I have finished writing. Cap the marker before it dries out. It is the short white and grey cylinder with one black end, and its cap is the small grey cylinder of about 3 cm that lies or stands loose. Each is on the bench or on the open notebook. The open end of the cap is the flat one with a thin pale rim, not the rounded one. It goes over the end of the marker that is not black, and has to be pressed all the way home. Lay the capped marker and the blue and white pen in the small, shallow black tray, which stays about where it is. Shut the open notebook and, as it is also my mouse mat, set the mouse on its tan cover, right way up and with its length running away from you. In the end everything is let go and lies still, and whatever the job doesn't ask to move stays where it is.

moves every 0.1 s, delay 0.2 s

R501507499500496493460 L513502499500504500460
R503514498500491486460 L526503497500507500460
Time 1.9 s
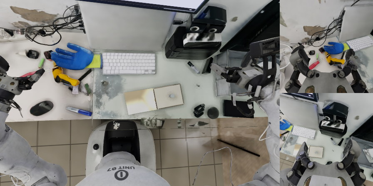C581 R584605293478559578596500527121e629607184 L414631293526526593596499474120e426658174

R503518497499490484460 L534504496500509500460
R503518497499491484460e502491494 L535503496500509500460
R503518497500490483472e502491494 L534504497500509500471
R503519497500490483486 L534504497500509501485
R503519497499490483500 L534504496499509501500
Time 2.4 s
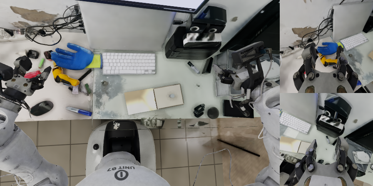C581 R586612292482564575587474543052e630606183 L429633291538527589592500461053e427659173

R502518497499490484500 L534503496499509500500
R502518497499490484500 L534503496500510500500
R502519497499489484500 L534503496500510500500
R502518498499488484500 L534503497500509500500
R502518498499488485500 L534503497500509500500e494499501
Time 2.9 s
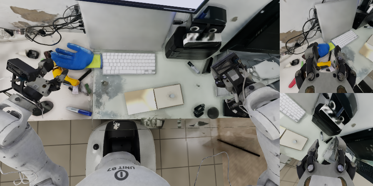C581 R588621291489568572566451557050e630605181 L445635290551528581584501446050e427659173

R502518498499488486500 L534504497500509500500e492499502
R501518499499488486500 L533505496499509501500
R502517499499487486500 L534505496499509501500
R502518499498486486500 L533504496500509501500
R502518499498486488500 L533504496500509500500
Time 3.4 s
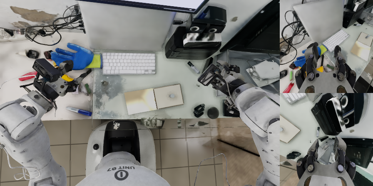C581 R589628291492571570535437569050e630606180 L462637288563529572575501434050e426658175

R503517500498486488500 L533504496500509500500e493499508
R503517500498486488500e502491498 L534504496500510500500e491498509
R503517500498486488500e503485499 L533506495500510501500
R504517500497485488500 L533505495500509501500
R504516501496485489500 L533504495500509501500
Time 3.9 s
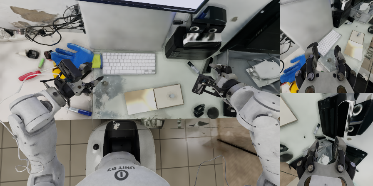C581 R590636291490574566501434575050e630604180 L479640286574529561563501423050e425658179

R505515501496485489500 L533504495500509500500e495498513
R505515501496484489500 L533505494499509500500e493497513
R505515501496484490500 L532507494499509501500
R505515501495485490500 L532506493500510501500
R505515501496485490500 L532505493500509500500
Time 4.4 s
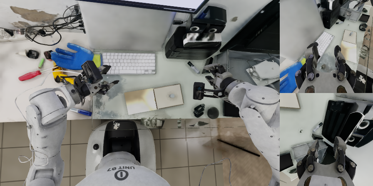C581 R591642292487579560470439574050e631594181 L493642283581531550552501415050e424658184

R506515501496484489500 L533505493500509500500
R505517501496484490500e489452518 L533506493500509500500e496496517
R506516502496484489500e486452522 L532506493500509500500e493495519
R508516501495484488500 L530509492500509501500
R506515502496484489500 L531508491500510501500
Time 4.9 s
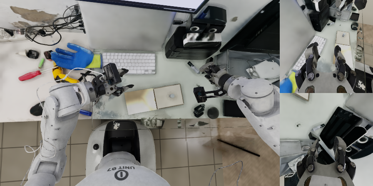C581 R592649293485585551437452561050e627575189 L510646280588531535537501407050e426657191

R505514503497483490500 L532507491499509501500
R504514504497483490500 L532506491499509500500e501494519
R505514505497484490500 L532507490500509500500e499493520
R504514505498483491500 L530510490500509501500
R504514505498483491500 L530510490500509501500
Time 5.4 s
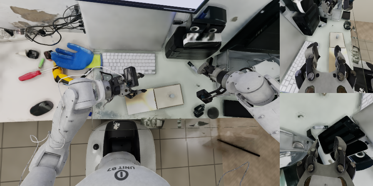C581 R593655295486589543416466543050e622564198 L525649276592532522523500403050e428655198

R504514505498483491500 L531507490500509501500
R503513506499483491500 L531507490500509501500e505490523
R503513506499483491500 L531508490500509500500e503488525
R503512506499483491500 L529513491500510501500
R503512507499483492500 L528514491500510501500
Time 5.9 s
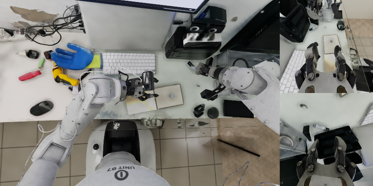C581 R595662298488592537402483511050e616561207 L541654270594532505506501400050e432651207

R502508505500490495500 L518506495500505501500
R502507504500491496500 L515507496500504501500e499489517
R501507505500489495500e490498512 L516509495500505500500e498486520
R502508505499490495500e489498513 L515513494500506501500
R503506502499494496500 L508509497500503501500
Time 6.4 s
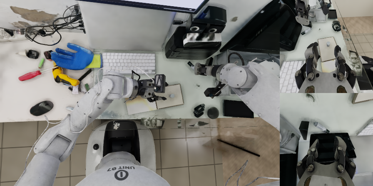C581 R595666301489593535401492488050e612561213 L552658267594533494494500400050e436647215

R503505501500495497500 L508505497500503501500
R502504502500494497500 L509505497500503500500e499488514
R502504502500495497500 L510504497500503500500e497487516
R502504502500496498500 L505507499501503502500
R501504502500496499500 L504505499
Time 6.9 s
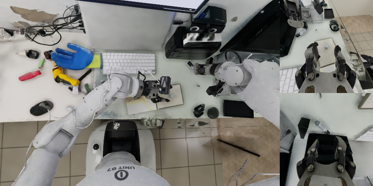C581 R596668302490594533403498477050e609560217 L556662265594533489488500401050e437643220

R501503502500496498500 L506503498500502500500
R501503502500496498500 L507503497e500490511
R500502502500497498500 L506503498500502500500e498488513
R501502501 L501504499
L500502501
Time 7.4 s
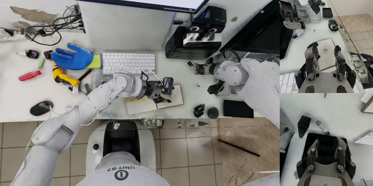C581 R596669303491594532404501471050e608561219 L559663264593534486485500401050e437640224

hold
hold
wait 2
R501506503498495498500 L505507500
R502512506497490496500 L510514500
R503516507496488495500 L512519499
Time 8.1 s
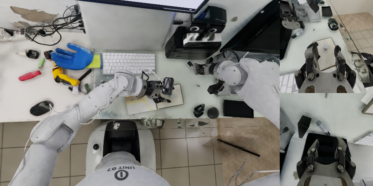C581 R596670303491594532405502468050e606562221 L559665264593534485485500401050e438638226

R503517507495488495500 L512518499e511494505
R502519506496491495500 L511517499e509493506
R501521506497493496500 L509516499
R499519503498496499500 L508513498
R500516502 L507510499
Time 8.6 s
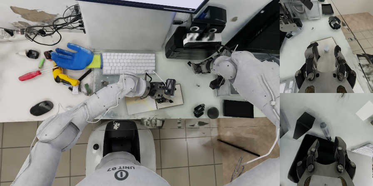C581 R597679307494597524413507451050e602567228 L565673264593534485484500401050e443636227

R500511500 L505507499
R499507500 L503505499e501494505
R498503501500500500460 L502503500500500500460e499494506
R499501501500500500460 L499503501501500501460
R499500501500500500462 L498502502500499501461
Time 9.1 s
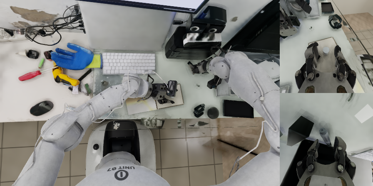C581 R598684307494597523413507450038e600571231 L567676263593534485484500401039e446635227

R499500500500500500481 L499500500500500500480
R499500500500500500483 L499501500500500500481
R499500500500500500483 L499501501500500500481
R499500500500500500483
R499494499 L497497500501499508490
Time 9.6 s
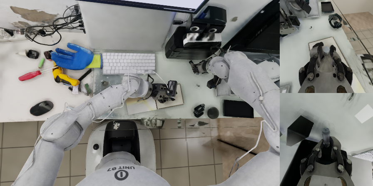C581 R598684307494597524413507450018e600571231 L567676263593534485484500401020e446635228

R499487498 L495493500501497515490
R501483498 L493493500502497518490
R502483498 L495494499502498518490
R502484497501501501490 L495495499503498518490
R502484496501502502490 L496495499503497518490
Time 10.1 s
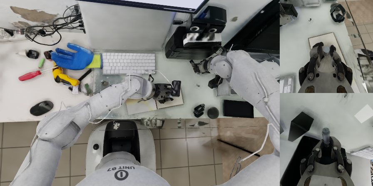C581 R597679307494597524414507450018e601568229 L564676264584554489489497401020e444633230

R502485495501503502490 L497496497502498518490
R502485496501503503490 L497497497502498519490
R501484495501503503490 L496498498502497519490
R502484495502503503490e503488489 L495500499502497519490
R501484495502503503490e503488489 L495502499502498519490
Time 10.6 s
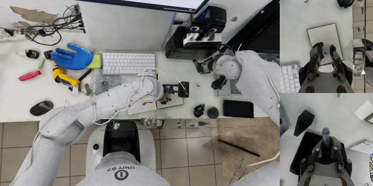C581 R597671305491596526412504454018e603563224 L560677264557582496497497400020e452625234

R502485495501503502490 L495502499502498519490
R501486495501503503490 L495503499501497518490
R502488496501503502490 L496502499501497515490
R502490496501502502490 L497502499501498512490e520477501
R501494498 L499501499501499506490e511479504
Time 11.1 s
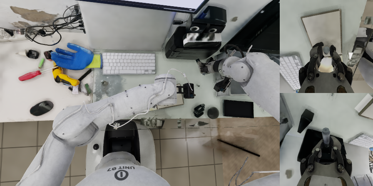C581 R597664303488595528409501458018e605558219 L556679263528596500503499400020e464616235

R502496498500501501490 L498501504503500505490
R501495497500502501490 L497503502501499506490
R501493497 L498503499500499507490
R501493497501502502490 L498503499500499507490e515485497
R501495497 L499502499501500506490e509482501
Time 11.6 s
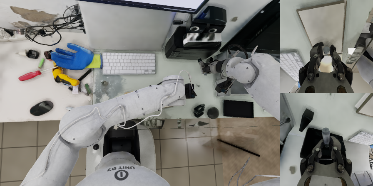C581 R597661302486595529409499460018e607557217 L554680263517599501505500400020e470610235

R502498498 L499500504503500504517
L500500503501500502517
L502499499499501500514
L502499499
L502499500
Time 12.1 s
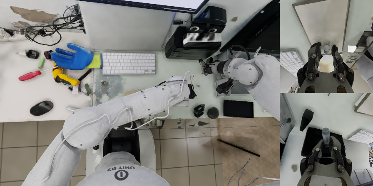C581 R597660301485594530408498461018e608556215 L553681263513599502505501400033e473606234

L502500500
L501500500
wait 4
L499501500500501494500
L497501500500503488500
L492503501500503486500
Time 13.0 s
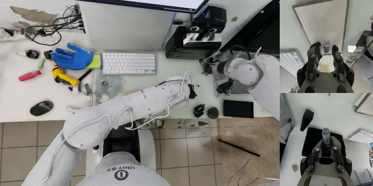C581 R597660301485594530408498461018e608556215 L555681263517599501504500400035e470606236

L494502500500503486500
L496503498499503487500
L496504499499502488500
L497504499500501493465
L498502499500500498465
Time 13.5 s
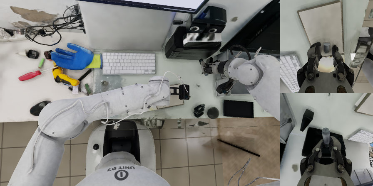C581 R597660301485594530408498461018e608556215 L553682263540592500499500400035e455611240

L500500499500500500477
L499501500500500500481
L499501500500500500481
L499500500500500500481
R493497498500505505490 L498485501497498499490
R485494496501509510490 L497470501494495497490
R486495495501507509490 L499471503495495497490
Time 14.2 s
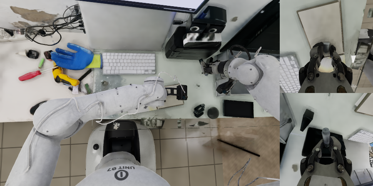C581 R597660301485594531407497462018e608557214 L552681262541591499499499400019e451612241

R484494496501508511490 L498479502492493496490
R481493495501511513490 L496482500488490494490
R478492494501512515490 L494483502486488494490
R477492494501512515490 L494484501486488494490
R478492494501513515490 L495485500486488493490
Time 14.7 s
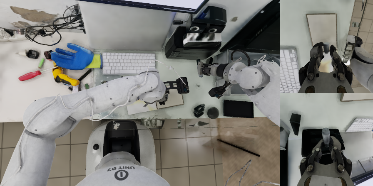C581 R588656299470588536405475481018e614558208 L551669263550586490514481403019e445612242

R478492493501513515490 L494485500486488493490
R478492493501512515490 L494486501486488494490
R478492493501512515490 L494485501486489494490
R479492493501512515490 L493486502485489493490
R478493493501512515490 L493486502485488493490
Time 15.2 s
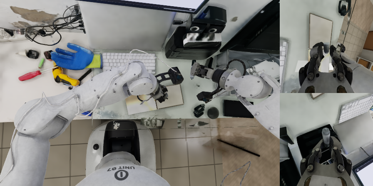C581 R578652296458578546413451503018e620563199 L549661263563576482529455415019e438617240

R478494492501512515490 L493487503486488494490
R478494491501512515490 L493486503486488493490
R478496491501513515490e508514485 L493486504486488493490
R478497491501513515490e508515486 L493488505486488494490
R480501490501511514490 L497490505487489494490e494517489
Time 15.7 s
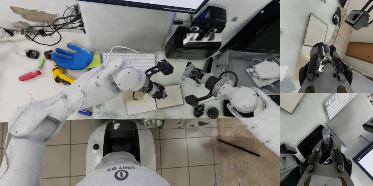C581 R568649293451564559432430520018e626571191 L546654264575562479538432438019e431623237

R483502491501509512490 L499494506489491495490e498516490
R486502492500507510490 L501496504491493495490
R491500495500503505490 L501497502495496497490
R493500496500503504490 L502498502495496498490
R493500497501504505490 L503498503495496498490
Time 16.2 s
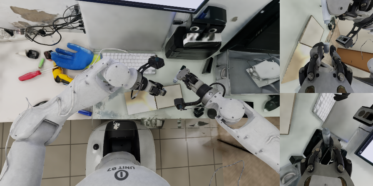C581 R561649289449555566450418529018e629578186 L545651266583552480540420456019e429628233

R491502495500504505490 L504499504495496498490
R493502495500503505490 L504499504495496498490
R493501495500503505490 L504499504495496497490
R493502496500504505490 L504499504496496497490
R494501497500502503490 L503500502497498499490
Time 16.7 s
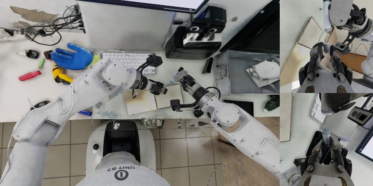C581 R558650288450550571459414531018e630581185 L546650268586548482540415465019e429630232

R497501497
R499501498
hold
hold
hold
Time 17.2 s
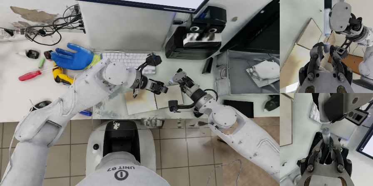C581 R557650287450549572462413532018e630582184 L547651269587546482540414468019e430631231

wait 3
R497500498
R495500496
R493501494
R494501494499500501490
R494501493
R493500492
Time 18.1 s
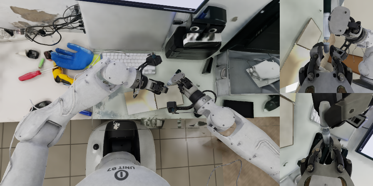C581 R555650285450549572462413533018e630581184 L547650269587546482540414468019e430631231

R492500492
R494500493
R492500491
R490500490
R491500491
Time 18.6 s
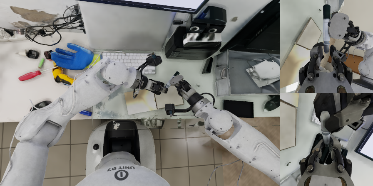C581 R553650282450549572462413533018e630580184 L547650268587546482539414468019e430631231

R489501489
R489501490
R490501492 L500500502
R494500496 L500500502
R495500498 L500500502
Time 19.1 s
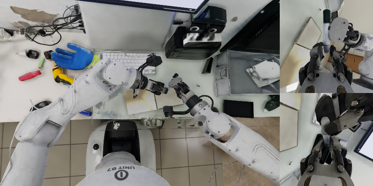C581 R552650281452549573462413533018e629579184 L547650268587546481539414468019e430631231

R497500500 L500500502
R499500502 L500500502
R500501503
R502501504
R502501503
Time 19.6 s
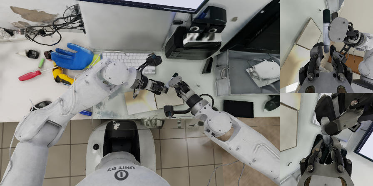C581 R552650282450549572462413533018e630580184 L547650269587546482539414468019e430631231

R502500502
R502501501
R502501501
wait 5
L500500500500500500523
L500500500500500500523
L500500500500500500519
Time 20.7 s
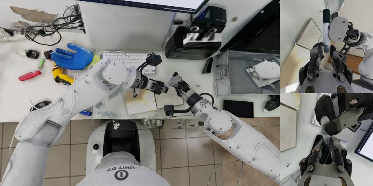C581 R552650283449549571463413533018e630580184 L547650269587546482539414468021e430631231

R496499497 L500500501500499499505
R496499498
R498499499
L500499502
R510500509 L494497500
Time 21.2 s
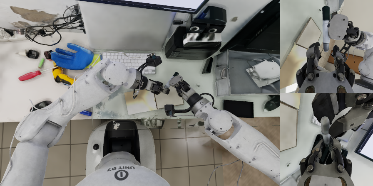C581 R553650283450549571462413533018e630580184 L547650268587546482539414468041e429631231

R521500519499501500490 L487495498
R533500514497504498490 L484495497
R535501500496506498490 L484495495
R537501490495507496490 L484495494
R536502486494507496490 L483496495500500501500
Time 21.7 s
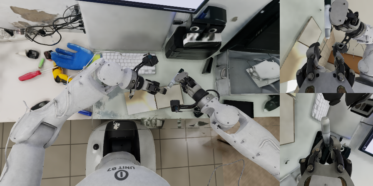C581 R563650286453552571463415538018e628576183 L542648267587546483539414468041e425632230

R534501484493507496490 L483498495499499502500
R534501483493507497490 L484499494499498501500
R534500483493508497490 L484500493499497501500
R534501483493509496490 L484501493499497502500
R533501482492509496490 L484502493499496502500
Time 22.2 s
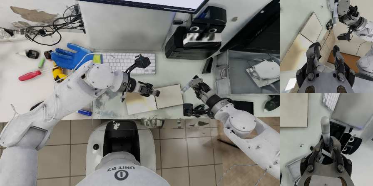C581 R581652279466563570465422552018e623559179 L534647265587547485542414471041e417632227

R532501481492509496490 L485503494499496502500
R532500481491510496490 L484504493498496503500
R532501479490510496490 L484503493498495503500e488507487
R531500479490511495490 L485503493499495503500e488507486
R531500479490512495490 L485504492498496502500
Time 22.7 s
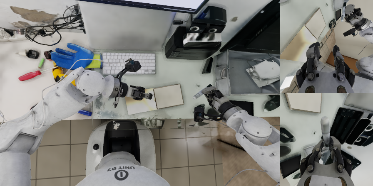C581 R596653271480574564469433568018e617549174 L526649262585551489547415476041e410633222

R531500479490512495490 L484504493498495502500
R531500478489512495490 L484504494498495503500
R531500479489513495490 L485504493499496503500
R532500479489513494490 L485504493499496503500
R532501480489512494490 L484504493498495503500
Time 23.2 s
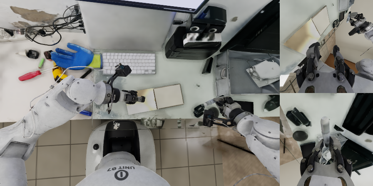C581 R613654258501587549483452586018e609541173 L518651259583555495554418483041e403635216

R533501481489512495490 L484503493498495502500
R534501484491511495490 L485504493499495502500
R535502486492510495490 L485504493499495503500
R536503488492508496490 L485504493498496503500
R538504490493507497490 L484504493498496503500
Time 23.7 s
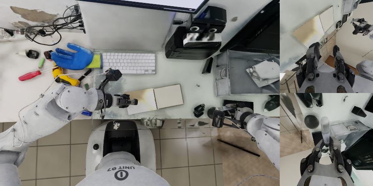C581 R629655249517593531498469595018e606538176 L510653255580559501559420490041e397635209

R537505494495506498490 L485506493498494503500
R537506496496504499490 L486507493498494503500
R537506499498502499490 L488510493498494504500
R538507501499502499490 L490513494498493504500
R537510502 L496515495498494504500
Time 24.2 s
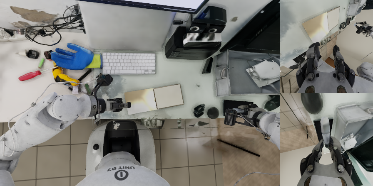C581 R646656247523595522504476597018e609540181 L504655253577563506564423498041e392635204

R536512502499502500490 L499517496498494504500
R531516502 L504515497498495503500
R524516502498501500490 L506513497498497502500
R518515503 L506510498499498501500e502501503
R510508502 L503507499e499498503
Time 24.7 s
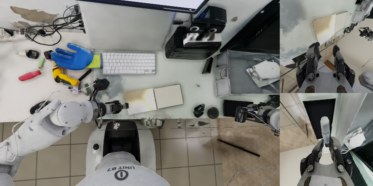C581 R663663248524595520507478597018e615548186 L503663251572569511568428508041e392637200

R507508501 L501506499499499501500
R507509502500501499490 L501505501
R508509502 L502505500499499501500
R506507502 L503505499
R505506502 L503504500500499501500
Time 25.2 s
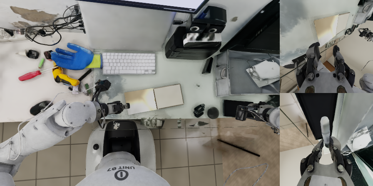C581 R668667249525595519507479597018e618553188 L503666251570570512569429511041e393637201

R504506501 L502504500
R504506501 L502504499500499501500e498496504
R505505501 L502504499e497495505
R503504501 L500503500
R502502501
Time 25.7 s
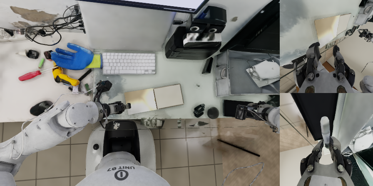C581 R670670250525595519508479597018e620556189 L504668251569571513570430512041e393637202

hold
hold
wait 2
R500510503502500500490
R500518504504501500490
R500517501503501500490
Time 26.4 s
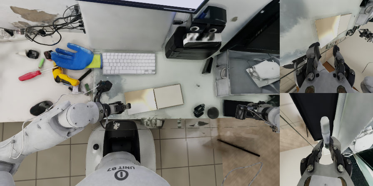C581 R671671251525595520507477597018e621558189 L504668251569571513570430512041e393636202

R500514501
R501512501502501500490
R500512501
R501508500
R501507500
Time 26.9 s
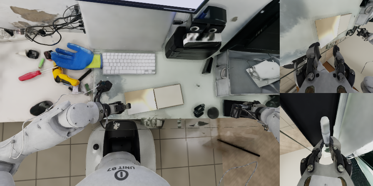C581 R671678252525594524509473596018e623563189 L504668251569571513570430512041e393636202

R501506500
R501507500501500499490
R501507500
R500506499
R500504499500500500514
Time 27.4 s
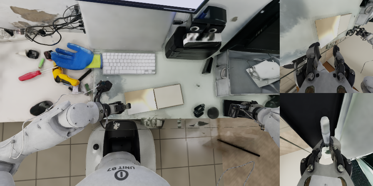C581 R671682252526593525509472596018e625565189 L504668251569571513570430512041e393636202

R501501500500500500510
R501500500500500500508
hold
hold
hold
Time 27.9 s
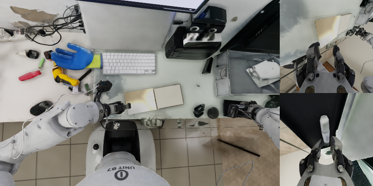C581 R671683252525593525508472596027e624564189 L504668251569571513570430512041e393636202

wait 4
R498485498
R495470496500502501500
R495461497501502501500
R497474498
R492476496501503503500
R484473495501505505500 Le496493505
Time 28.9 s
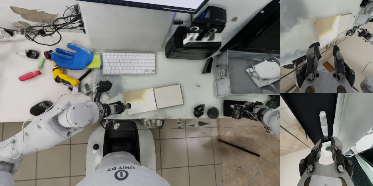C581 R669672250525594525510472595027e621557187 L504668251569571513570430512041e393636203

R483465497502506505500 Le495492506
R488477498502504503500
R483483500502504504523
R472485500502506507523
R480487501502504505515
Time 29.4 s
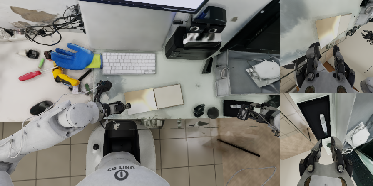C581 R661661248518595525521472594035e616548182 L504668251569571513570430512041e392634204

R479491502502504505500 Le495491506
R471493503503505507500 Le494490507
R464493505503506508500 L499501501
R464493506503506508500
R463494506502506508500
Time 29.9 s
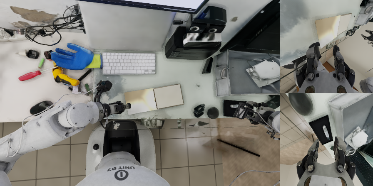C581 R647656249509596527534471590049e612544179 L504668251569571513570430511041e391632205

R464494506501506508500
R464494507499506509500 Le495490506
R465494508499507509500 Le494488507
R465495509497507509500 L498501501
R464497508496507509500
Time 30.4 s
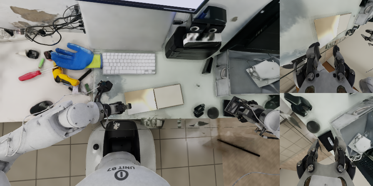C581 R629654253497596528549477584049e610541179 L505668251569571513570430512041e390631206

R465496510495507509500e496497513 L502514501499499500500
R466496509493507509500 L505527502
R467496512493508509500 L509529501e506503505
R468496512492508509500 L513523500e508502508
R468497512490507509500 L516505502
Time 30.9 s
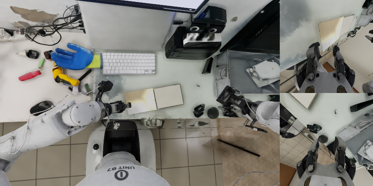C581 R611652257483596520564496577049e606539186 L506676252569571513570430513041e391632207

R468497513490508509500 L517491502
R472498512490507508500e494503525 L515474503
R476498510491506507500e498506520 L513465503
R479498510493505507500 L512464503
R479498509493505507500 L515466503e508489519
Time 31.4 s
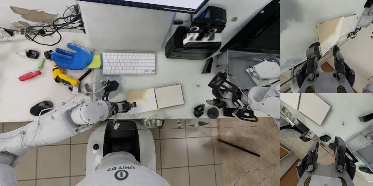C581 R595650263468595507573519566049e601539199 L512671253568572513571431514041e396632213

R478498510492506507500e500508516 L518466503e510483526
R480499509493505506500e506511511 L518469503
R477498510493505507500 L522473503
R475497510492506508500 L525475504
R479498509493505506500e508513510 L521480505
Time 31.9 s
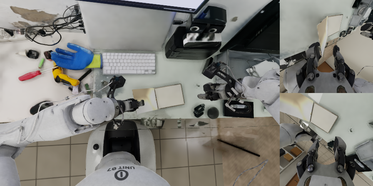C581 R584648267456590499575537555049e601543206 L521656254569571513570429514041e402626223

R477499510492506507500e513518509 L522484506
R468496513491508511500 L526485505
R465496513489508512500 L530486505
R466498511489508511500 L531489506
R466499508489508510500e504518514 L531494506
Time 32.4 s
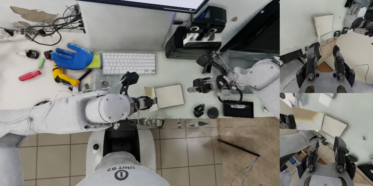C581 R569646272442581492573557537049e603549213 L534646257570571513570429513041e412617234

R465499504489508510500e505517511 L531497506
R477499501493505508500 L519500504e516480512
R481500497494504506500 L516501504e512477511
R480500496493505506500 L515503507
R479500495493504507500 L517503505
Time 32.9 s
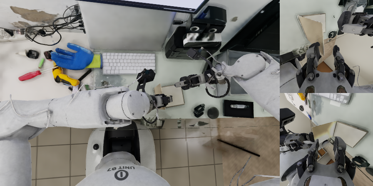C581 R555645275429570488568571518049e603555219 L547644259570571513569429513041e424612241

R486500496495502505500 L512502503e511482507
R498503498498501501500 L510503504e507477507
R505504499 L507504506
R508504500500500498500 L506505504
R508504500 L506504503
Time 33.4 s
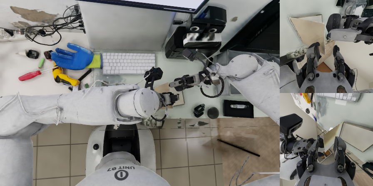C581 R551646274425565487564576511049e604557220 L554644260570571513570429512041e430605244

R507504500 L506504503e506477505
R506504500500500499500 L505503503e505473506
R507504500 L502504506502498502500
R506503500 L502504505
R504502500 L501503503e503488502
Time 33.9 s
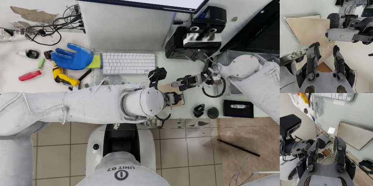C581 R554647274426566487565575512049e604558220 L557645261570570512569429512041e433600245

L499503503e501488502
L497502504
L497502503
L498502502
L498502502
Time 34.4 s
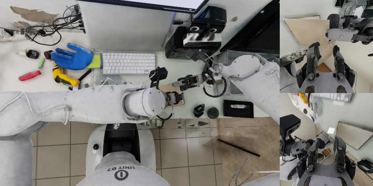C581 R555648274426566488565575512049e604558220 L558646261570571513569429513041e434597246

L499501501
hold
hold
hold
R510508500500500497500 L487496499
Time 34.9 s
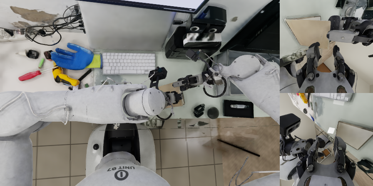C581 R555648274426566487565575512049e604559221 L558646261569571514570430513041e432596246

R521516501500500496500 L475492497
R525524502500500495500 L469491498501501501500
R524527502501500496500 L469492497e470482497
R520529502501501496500 L468495498502502502540e471480496
R517530503500501496500 L466499500502502503540
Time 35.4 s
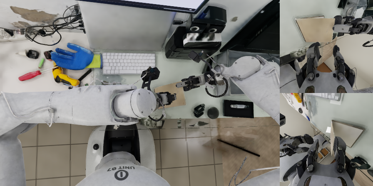C581 R563656275430571487569571513049e604562223 L547643260569571513570430513041e423594244

R513531502500500496500 L467502501502502504529
R511532502500500496500 L467503502502502504510
R508531501500500496500e502518507 L467502502502503504500e476481491
R507530501501500496500e502518506 L467503503502503504500e476480490
R513518503 L467503504503503504500
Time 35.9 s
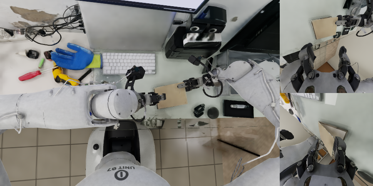C581 R570670276435575488574566513049e604568226 L532644260565575513574434508081e411587241

R522508504 L467503503503502504500
R515487504 L471502502502502503500
R503471502501499500500 L476502501502502503500
R496460503 L478502501502502503500
R485471499503497499500e503479486 L474502501502502503500e485487488
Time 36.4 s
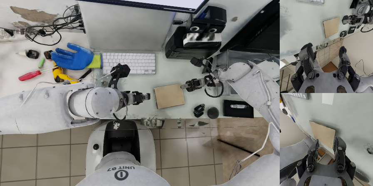C581 R576671276437577488576564514050e606571226 L516645261561578514579439501081e400580235

R473483495505494497500e499480489 L469503502502502504500e482486485
R463490493505492498500 L466503503502502504500
R463491494505492498500 L467503502502502504500
R464494493505492497500 L467503502502502504500
R464495493505492497500 L468503501502503504500
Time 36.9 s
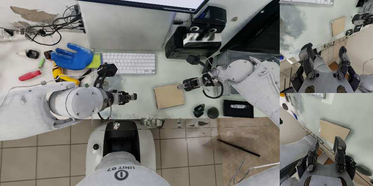C581 R565663274441580488576560525050e604562223 L501647262556582514583444496081e391576228

R463496493505492497500 L467503501502502504500
R464497493505492497500 L467503500502502504500
R463497493505492497500e489491503 L467503499502503504500
R462498493506492497500e488492503 L466503499502503504500
R462498493505492498500 L468503500502502503500
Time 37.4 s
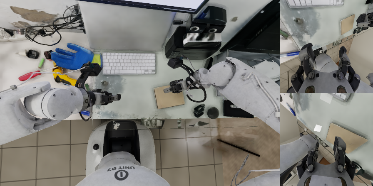C581 R548662271448584487576553539050e597555224 L484648261551585514586450490081e382574218

R463499492505491497500 L468504499502502503500
R463499493505491497500 L467504498502502504500
R464499493505492497500 L468504498502502504500e485509477
R464500494505492497500 L468503498502502504500e485511476
R463501492505491497500 L468504496502502503500
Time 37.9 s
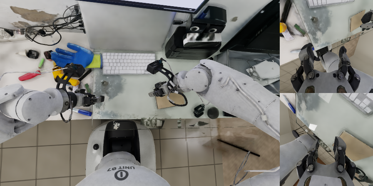C581 R530662267453588489572545553050e589551227 L468650261545588515589457484081e375575207

R464501492505492497500e482498507 L469504496502502503500
R465500491505492497500e482499507 L468504496501502504500
R462500491505491498500 L467504497502502504500
R463501492505491498500 L468504497502502503500
R465501492504492497500 L469504496502502503500
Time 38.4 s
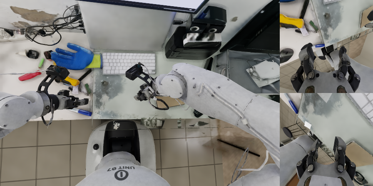C581 R513662264459591491566536566050e578550230 L451652259540590517591464478081e370579195

R465501492504492497500 L468504497502502504500
R463501492505492497500 L468504496502502504500
R464502492505493497500 L468504497502502503500
R463502491505492498500 L467505497502502503500
R464502491505492498500 L467505497502501504500
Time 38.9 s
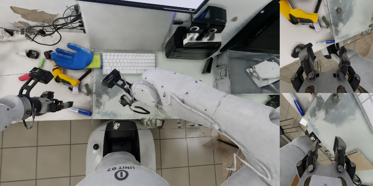C581 R496663260466594493558527576050e564549233 L436654256536592518591470472081e367583182

R464503490505492497500 L467504497502501504500
R464503490505492497500 L467504497502502504500
R464504489505492498500e474508503 L466504498502502504500
R465504488505493498500e476510503 L467504498502501504500
R465505486504493497500 L467507497502501504500
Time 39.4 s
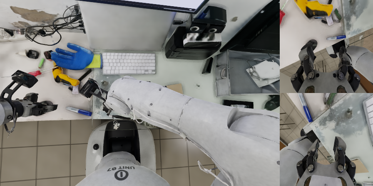C581 R479665256471596497549517586050e549550233 L420657254530593520592478467081e366588172

R465506486504492497500 L467509496502502504500e501499484
R466506487504492498500 L468512496502502504500e501496485
R466507487505492498500e478518504 L468514495501501504500
R469507488505493497500e482521506 L472515495501501503500
R471507487502495499500 L476513497501501503500
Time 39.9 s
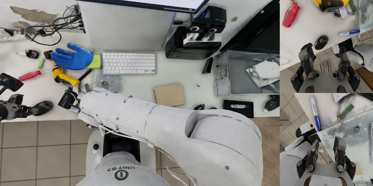C581 R463668250476597503538507592050e537555233 L404661252525594522591485462081e367589164

R477506491502495499500 L481512496501501502500
R487503496502497499500 L489507498
R489503497501498499500e500516508 L495503498
R489504498501498499500e502520511 L498501500
R487504495500498501500
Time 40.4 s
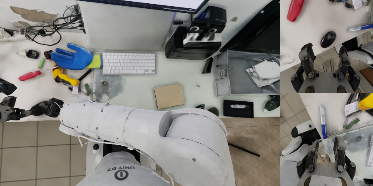C581 R454671247479598505532502595050e530561234 L397665251523594524591488460081e367589161

R490503496
R492502498501498500500
R492502499e500516507
R492503499501498499500e502519508
R491503496
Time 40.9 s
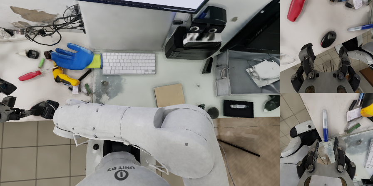C581 R450672246480598506529500596050e529567236 L397665251522594524591488460081e367589161

R493501497
R497500498
Re503506503
Re503506503
R499500499
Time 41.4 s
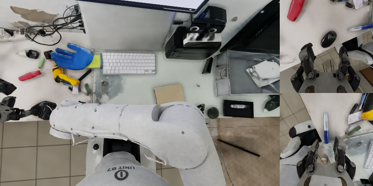C581 R448673245480598506528500596050e528572237 L397665251522595524591488460081e367589161

R499499500
hold
hold
hold
R500510499501500500494
R501521499501500500494
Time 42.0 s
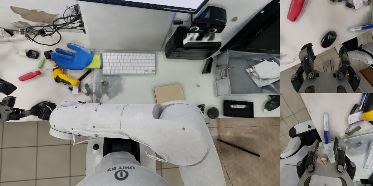C581 R448673245480598505528501596050e529574238 L397665251522595524591488460081e367589161

R501528497
R501528498e499525505
R500523499e500523505
R500518498
R499512501
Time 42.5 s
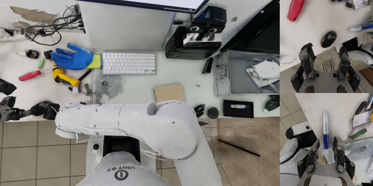C581 R448683245479598507528499596044e528579239 L397665251522595524591488460081e367589161

R499509500
R499505499500499500460
R500502499500499500460
R500501500500500500469
R500501500500500500483
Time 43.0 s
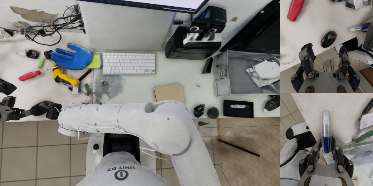C581 R447687244480598506528500596025e527583239 L397665251522595524591488460081e367589161

R500501500500500500483
R500500500500500500483
R503486501
R506471502
R507464504
R513467506503500500490 L501501499500505501500
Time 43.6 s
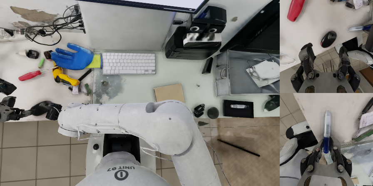C581 R449683244480598506528500596018e529581240 L397665251522595524591488460081e367589161

R520470507504500500490e527482506 L501503499499511501500
R522473507e528486506 L501503499499511500500
R523478506502501501490 L500504499499513501500
R526481507503500500490 L501504498499516501500
R529485508503500500490 L502505499499518501500
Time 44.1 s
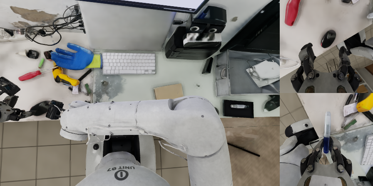C581 R458669248480597510528496596018e540572242 L397667251525595519583489445081e367589164

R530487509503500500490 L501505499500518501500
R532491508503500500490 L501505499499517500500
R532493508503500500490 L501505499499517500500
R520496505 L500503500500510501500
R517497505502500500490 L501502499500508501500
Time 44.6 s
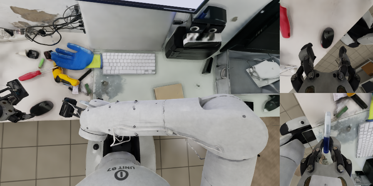C581 R472664251479597515528491596018e553565242 L398669250529595509561489421081e366588169

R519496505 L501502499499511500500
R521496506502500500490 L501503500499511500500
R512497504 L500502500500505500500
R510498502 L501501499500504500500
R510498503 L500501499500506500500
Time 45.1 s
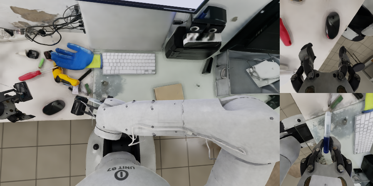C581 R480663254479596517528489595018e561562241 L399670250529596504549489413081e366587173

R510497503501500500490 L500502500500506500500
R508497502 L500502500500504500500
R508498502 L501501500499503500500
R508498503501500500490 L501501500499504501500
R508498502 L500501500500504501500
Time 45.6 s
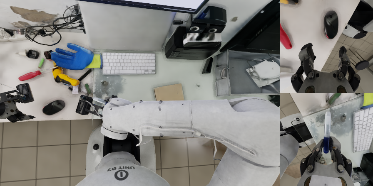C581 R484662255479596518528488595018e565561240 L399671249530596501541489409081e366587175

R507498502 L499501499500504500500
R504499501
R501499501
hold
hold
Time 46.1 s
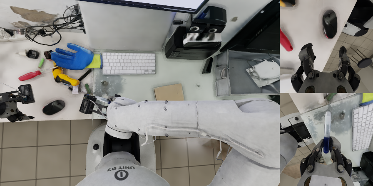C581 R487662255479596518528488595018e568560239 L399671249529596500536488408081e366586177

R515498503502500500490 L510503500500499500500
R529498506503499500490 L520506501
R537498506503499499490 L527507499500499500500
R536498506 L526508499
R535498506502499500490 L525511499500499500500
R536498507503499500490 L523513499
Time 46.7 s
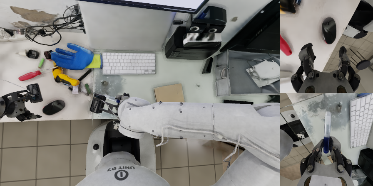C581 R499661258479595522526484595018e577558236 L407674250529596501539489409081e366586180

R537499505503499499490 L517518498
R536498505 L511522498
R536498506502499500490 L506520498
R536498507503499500490 L503516498
R536498505503500500490 L501511499
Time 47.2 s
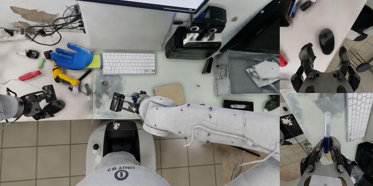C581 R516661261479594525523480595018e592556228 L415682250529596501540489409081e367586185

R536498505502500500490 L501508499
R536498506502499500490 L500504500499500500460
R536498506503499500490 L500501500500500500460
R535498504 L500500500500500500460
R535498503501500500490 L500500499500500500460
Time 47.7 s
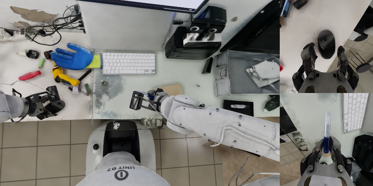C581 R534660265479593529520475595018e606557217 L415686250529596501540489409052e367586187

R536497503502499500490 L500500499500500500460
R536497501 L500500500500500500460
R531498500501500500490 L505486502500499499490
R527498500 L510472504500498499490
R524498500500499500490 L512467508501498500490
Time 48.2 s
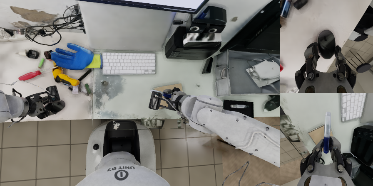C581 R550660265479593530518473595017e617561204 L415685250529596500540488409052e367586188

R528498499 L518473511501496500490
R533497499501499500490 L526479512501495500490
R536497497501499500490 L531482513501495500490
R535496497500499500490 L532483512501495499490
R535496496 L532486512500494499490e505502520
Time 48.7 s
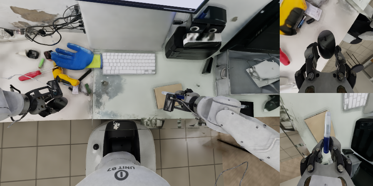C581 R566660264478593529514473595017e625568190 L426673254529596503548488413052e368585190

R535496495500500500490e503502472 L533489511500494500490e507503522
R535496493499499499490e498490476 L536492509500493499490
R535496493 L536494508500493499490
R537496491499499499490 L537496509500492499490
R538497488498498499490 L538497509500492499490
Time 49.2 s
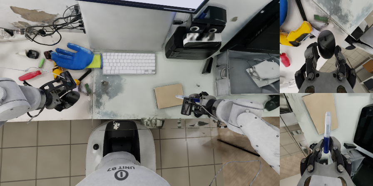C581 R581659260478594527511475596017e628571177 L440668259529595506559487420052e371584200

R536497489498499499490 L536497508500492499490
R536498489498499499490e491480491 L536497507500492499490
R536498488498499499490e490479494 L537498507500492499490e517509527
R537499486497499498490 L537498507500492500490e518511526
R536500487497499498490 L537499506499492499490
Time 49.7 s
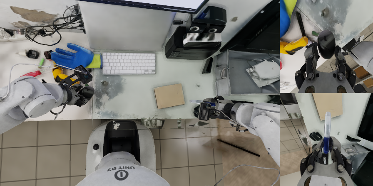C581 R600658254478595522507479597017e624561170 L459667265529595512572487432052e378585214

R536499490498499499490e493487501 L538499505499492499490
R535499491498499499490e491483505 L536499506500492499490
R537501488497499498490 L537499505500492499490
R537502488497500499490 L538499504500491499490
R536502490497500500490e495490512 L537499503500492499490
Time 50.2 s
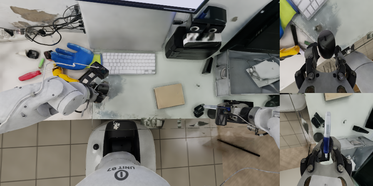C581 R617657249479596518503483598017e621555171 L476667268527595515582486445052e389589227

R535502492e494487518 L536499503500493499490
R538503490497500498490 L537500503500492499490e528516518
R538505491497500498490 L538500501500492499490e530517516
R536505494497500499490 L538501499499492499490
R535507495e501502523 L538500499500492499490
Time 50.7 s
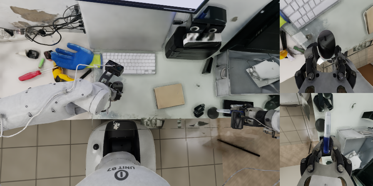C581 R635658245479597514501486599017e620553176 L494667269525595519590485458052e403593237

R536506496498501500490e501503525 L538500499500493499490
R537508494497500499490 L538501498499493498490
R536510497498500499490 L535500502501492500490
R531513499498501500490 L530499505503493501490e543461510
R525513500 L525499505503495501490
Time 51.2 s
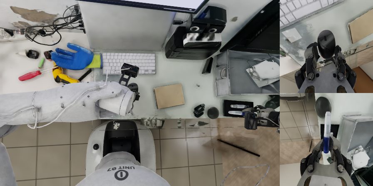C581 R651661243479597510501490599017e621557183 L511668268525595519594481471052e418592243

R519512500e505515515 L520500503501496501490
R511507500e501508512 L513500501e519487501
R509507500498500500490 L511499501501498500490
R508507502 L510499502
R508508501 L512500499500498500490e515492500
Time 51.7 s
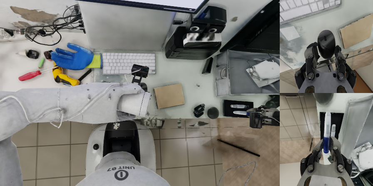C581 R661666243479597508502492600017e624564189 L522668269522595523596483479052e433581246

R506507500 L511500499e515488499
R506506501 L508499503
R505506501 L507499502501499500490
R505505501 L507499500500498499490
R505505501 L508500499e513486497
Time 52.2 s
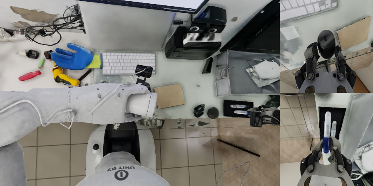C581 R665669243479598508502493600017e625568192 L526669269521595524597483481052e439578246

R504504501 L507500500e515479496
R501502500 L502498504
R500501501 L500498504
hold
hold
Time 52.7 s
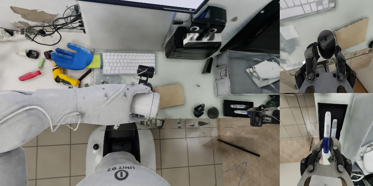C581 R666670243479598508502493600017e626570193 L528669268522595524597482482051e443575245

hold
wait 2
R501506500 L514502498500498500490
R501512500 L528505495500496500490
R502516499499500500490 L537506492500496499490
R502516499 L537506493500497499490e537504492
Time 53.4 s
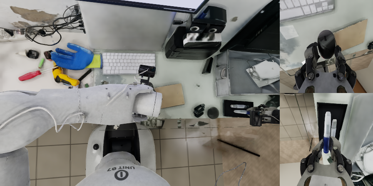C581 R666673244479597508502492600017e626572193 L533670268521595525597483485051e447576244

R502514499 L537506493500497499490e539500490
R501512499 L534505497501497499490
R501507500 L520504499
R501505500 L517504498500497500490
R502505500 L519504498e524497489
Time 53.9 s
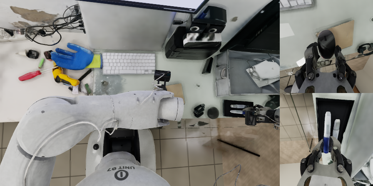C581 R666679243479597507502493600017e627577194 L550672265521594526598481490051e463579241

R501505499 L522504495499498499490e525495487
R501503500 L511502501
R501503500 L506504502
R501504500 L505508500
R500504500 L506509498
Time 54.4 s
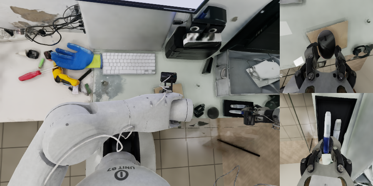C581 R667680243479598507502493600017e627578194 L557674265521594526598480494051e471580238

R501503500 L504507499
R501504500 L503507499
R501504500 L501508500
R500504500 L500508499
R501504500 L500507499
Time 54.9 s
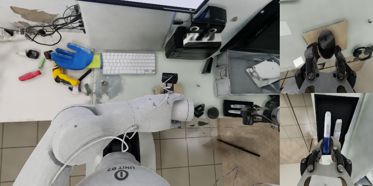C581 R667682243479597507502493600017e628579194 L559678265521594526598480494051e474583237

R501503500500499500514 L501504499500499500516
R501501499500500500510 L501502499500499500516
R500500500500500500508 L501501498500500500514
hold
hold
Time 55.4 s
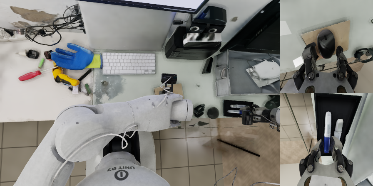C581 R667683243479597507501493600026e627579194 L559679265520594526598480494065e473585237

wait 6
R499480500 L494479500500501500500
R497461500 L489457500500502499500
R492450502501500499523 L478448506502505497500
R486451500501500499523 L469452506503509496500
R481453498500500500515 L463456505503511495500e453447503
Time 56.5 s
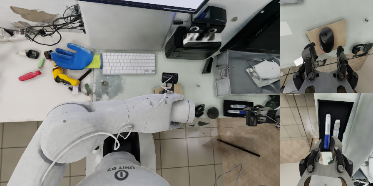C581 R665672243479598507501493600034e626571192 L555667264523594526597479490066e466576239

R480454498 L462457504503511495500e453446496
R487472499 L473474505503506499500
R496490500 L489491504
L498500499
hold
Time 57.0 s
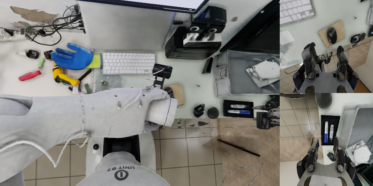C581 R658656243479598507501493600049e621557188 L542652265532591526594474476066e450559240

hold
hold
hold
hold
hold
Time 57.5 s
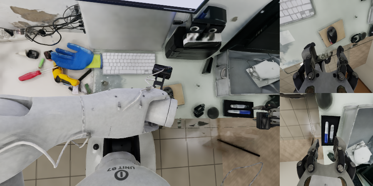C581 R658656243479598507501493600049e621557188 L542652265532591526594475476066e450559239

hold
hold
hold
hold
hold
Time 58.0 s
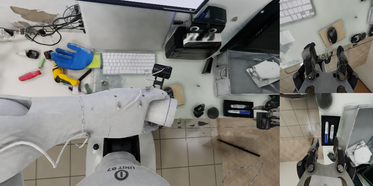C581 R658656242479598507501493600049e621557188 L542652265532591526594474476066e450559239

hold
hold
hold
hold
hold
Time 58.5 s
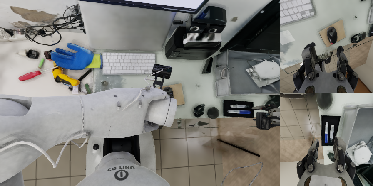C581 R658656242479598507501493600049e621557188 L542652265532591526594474476066e450559239

done
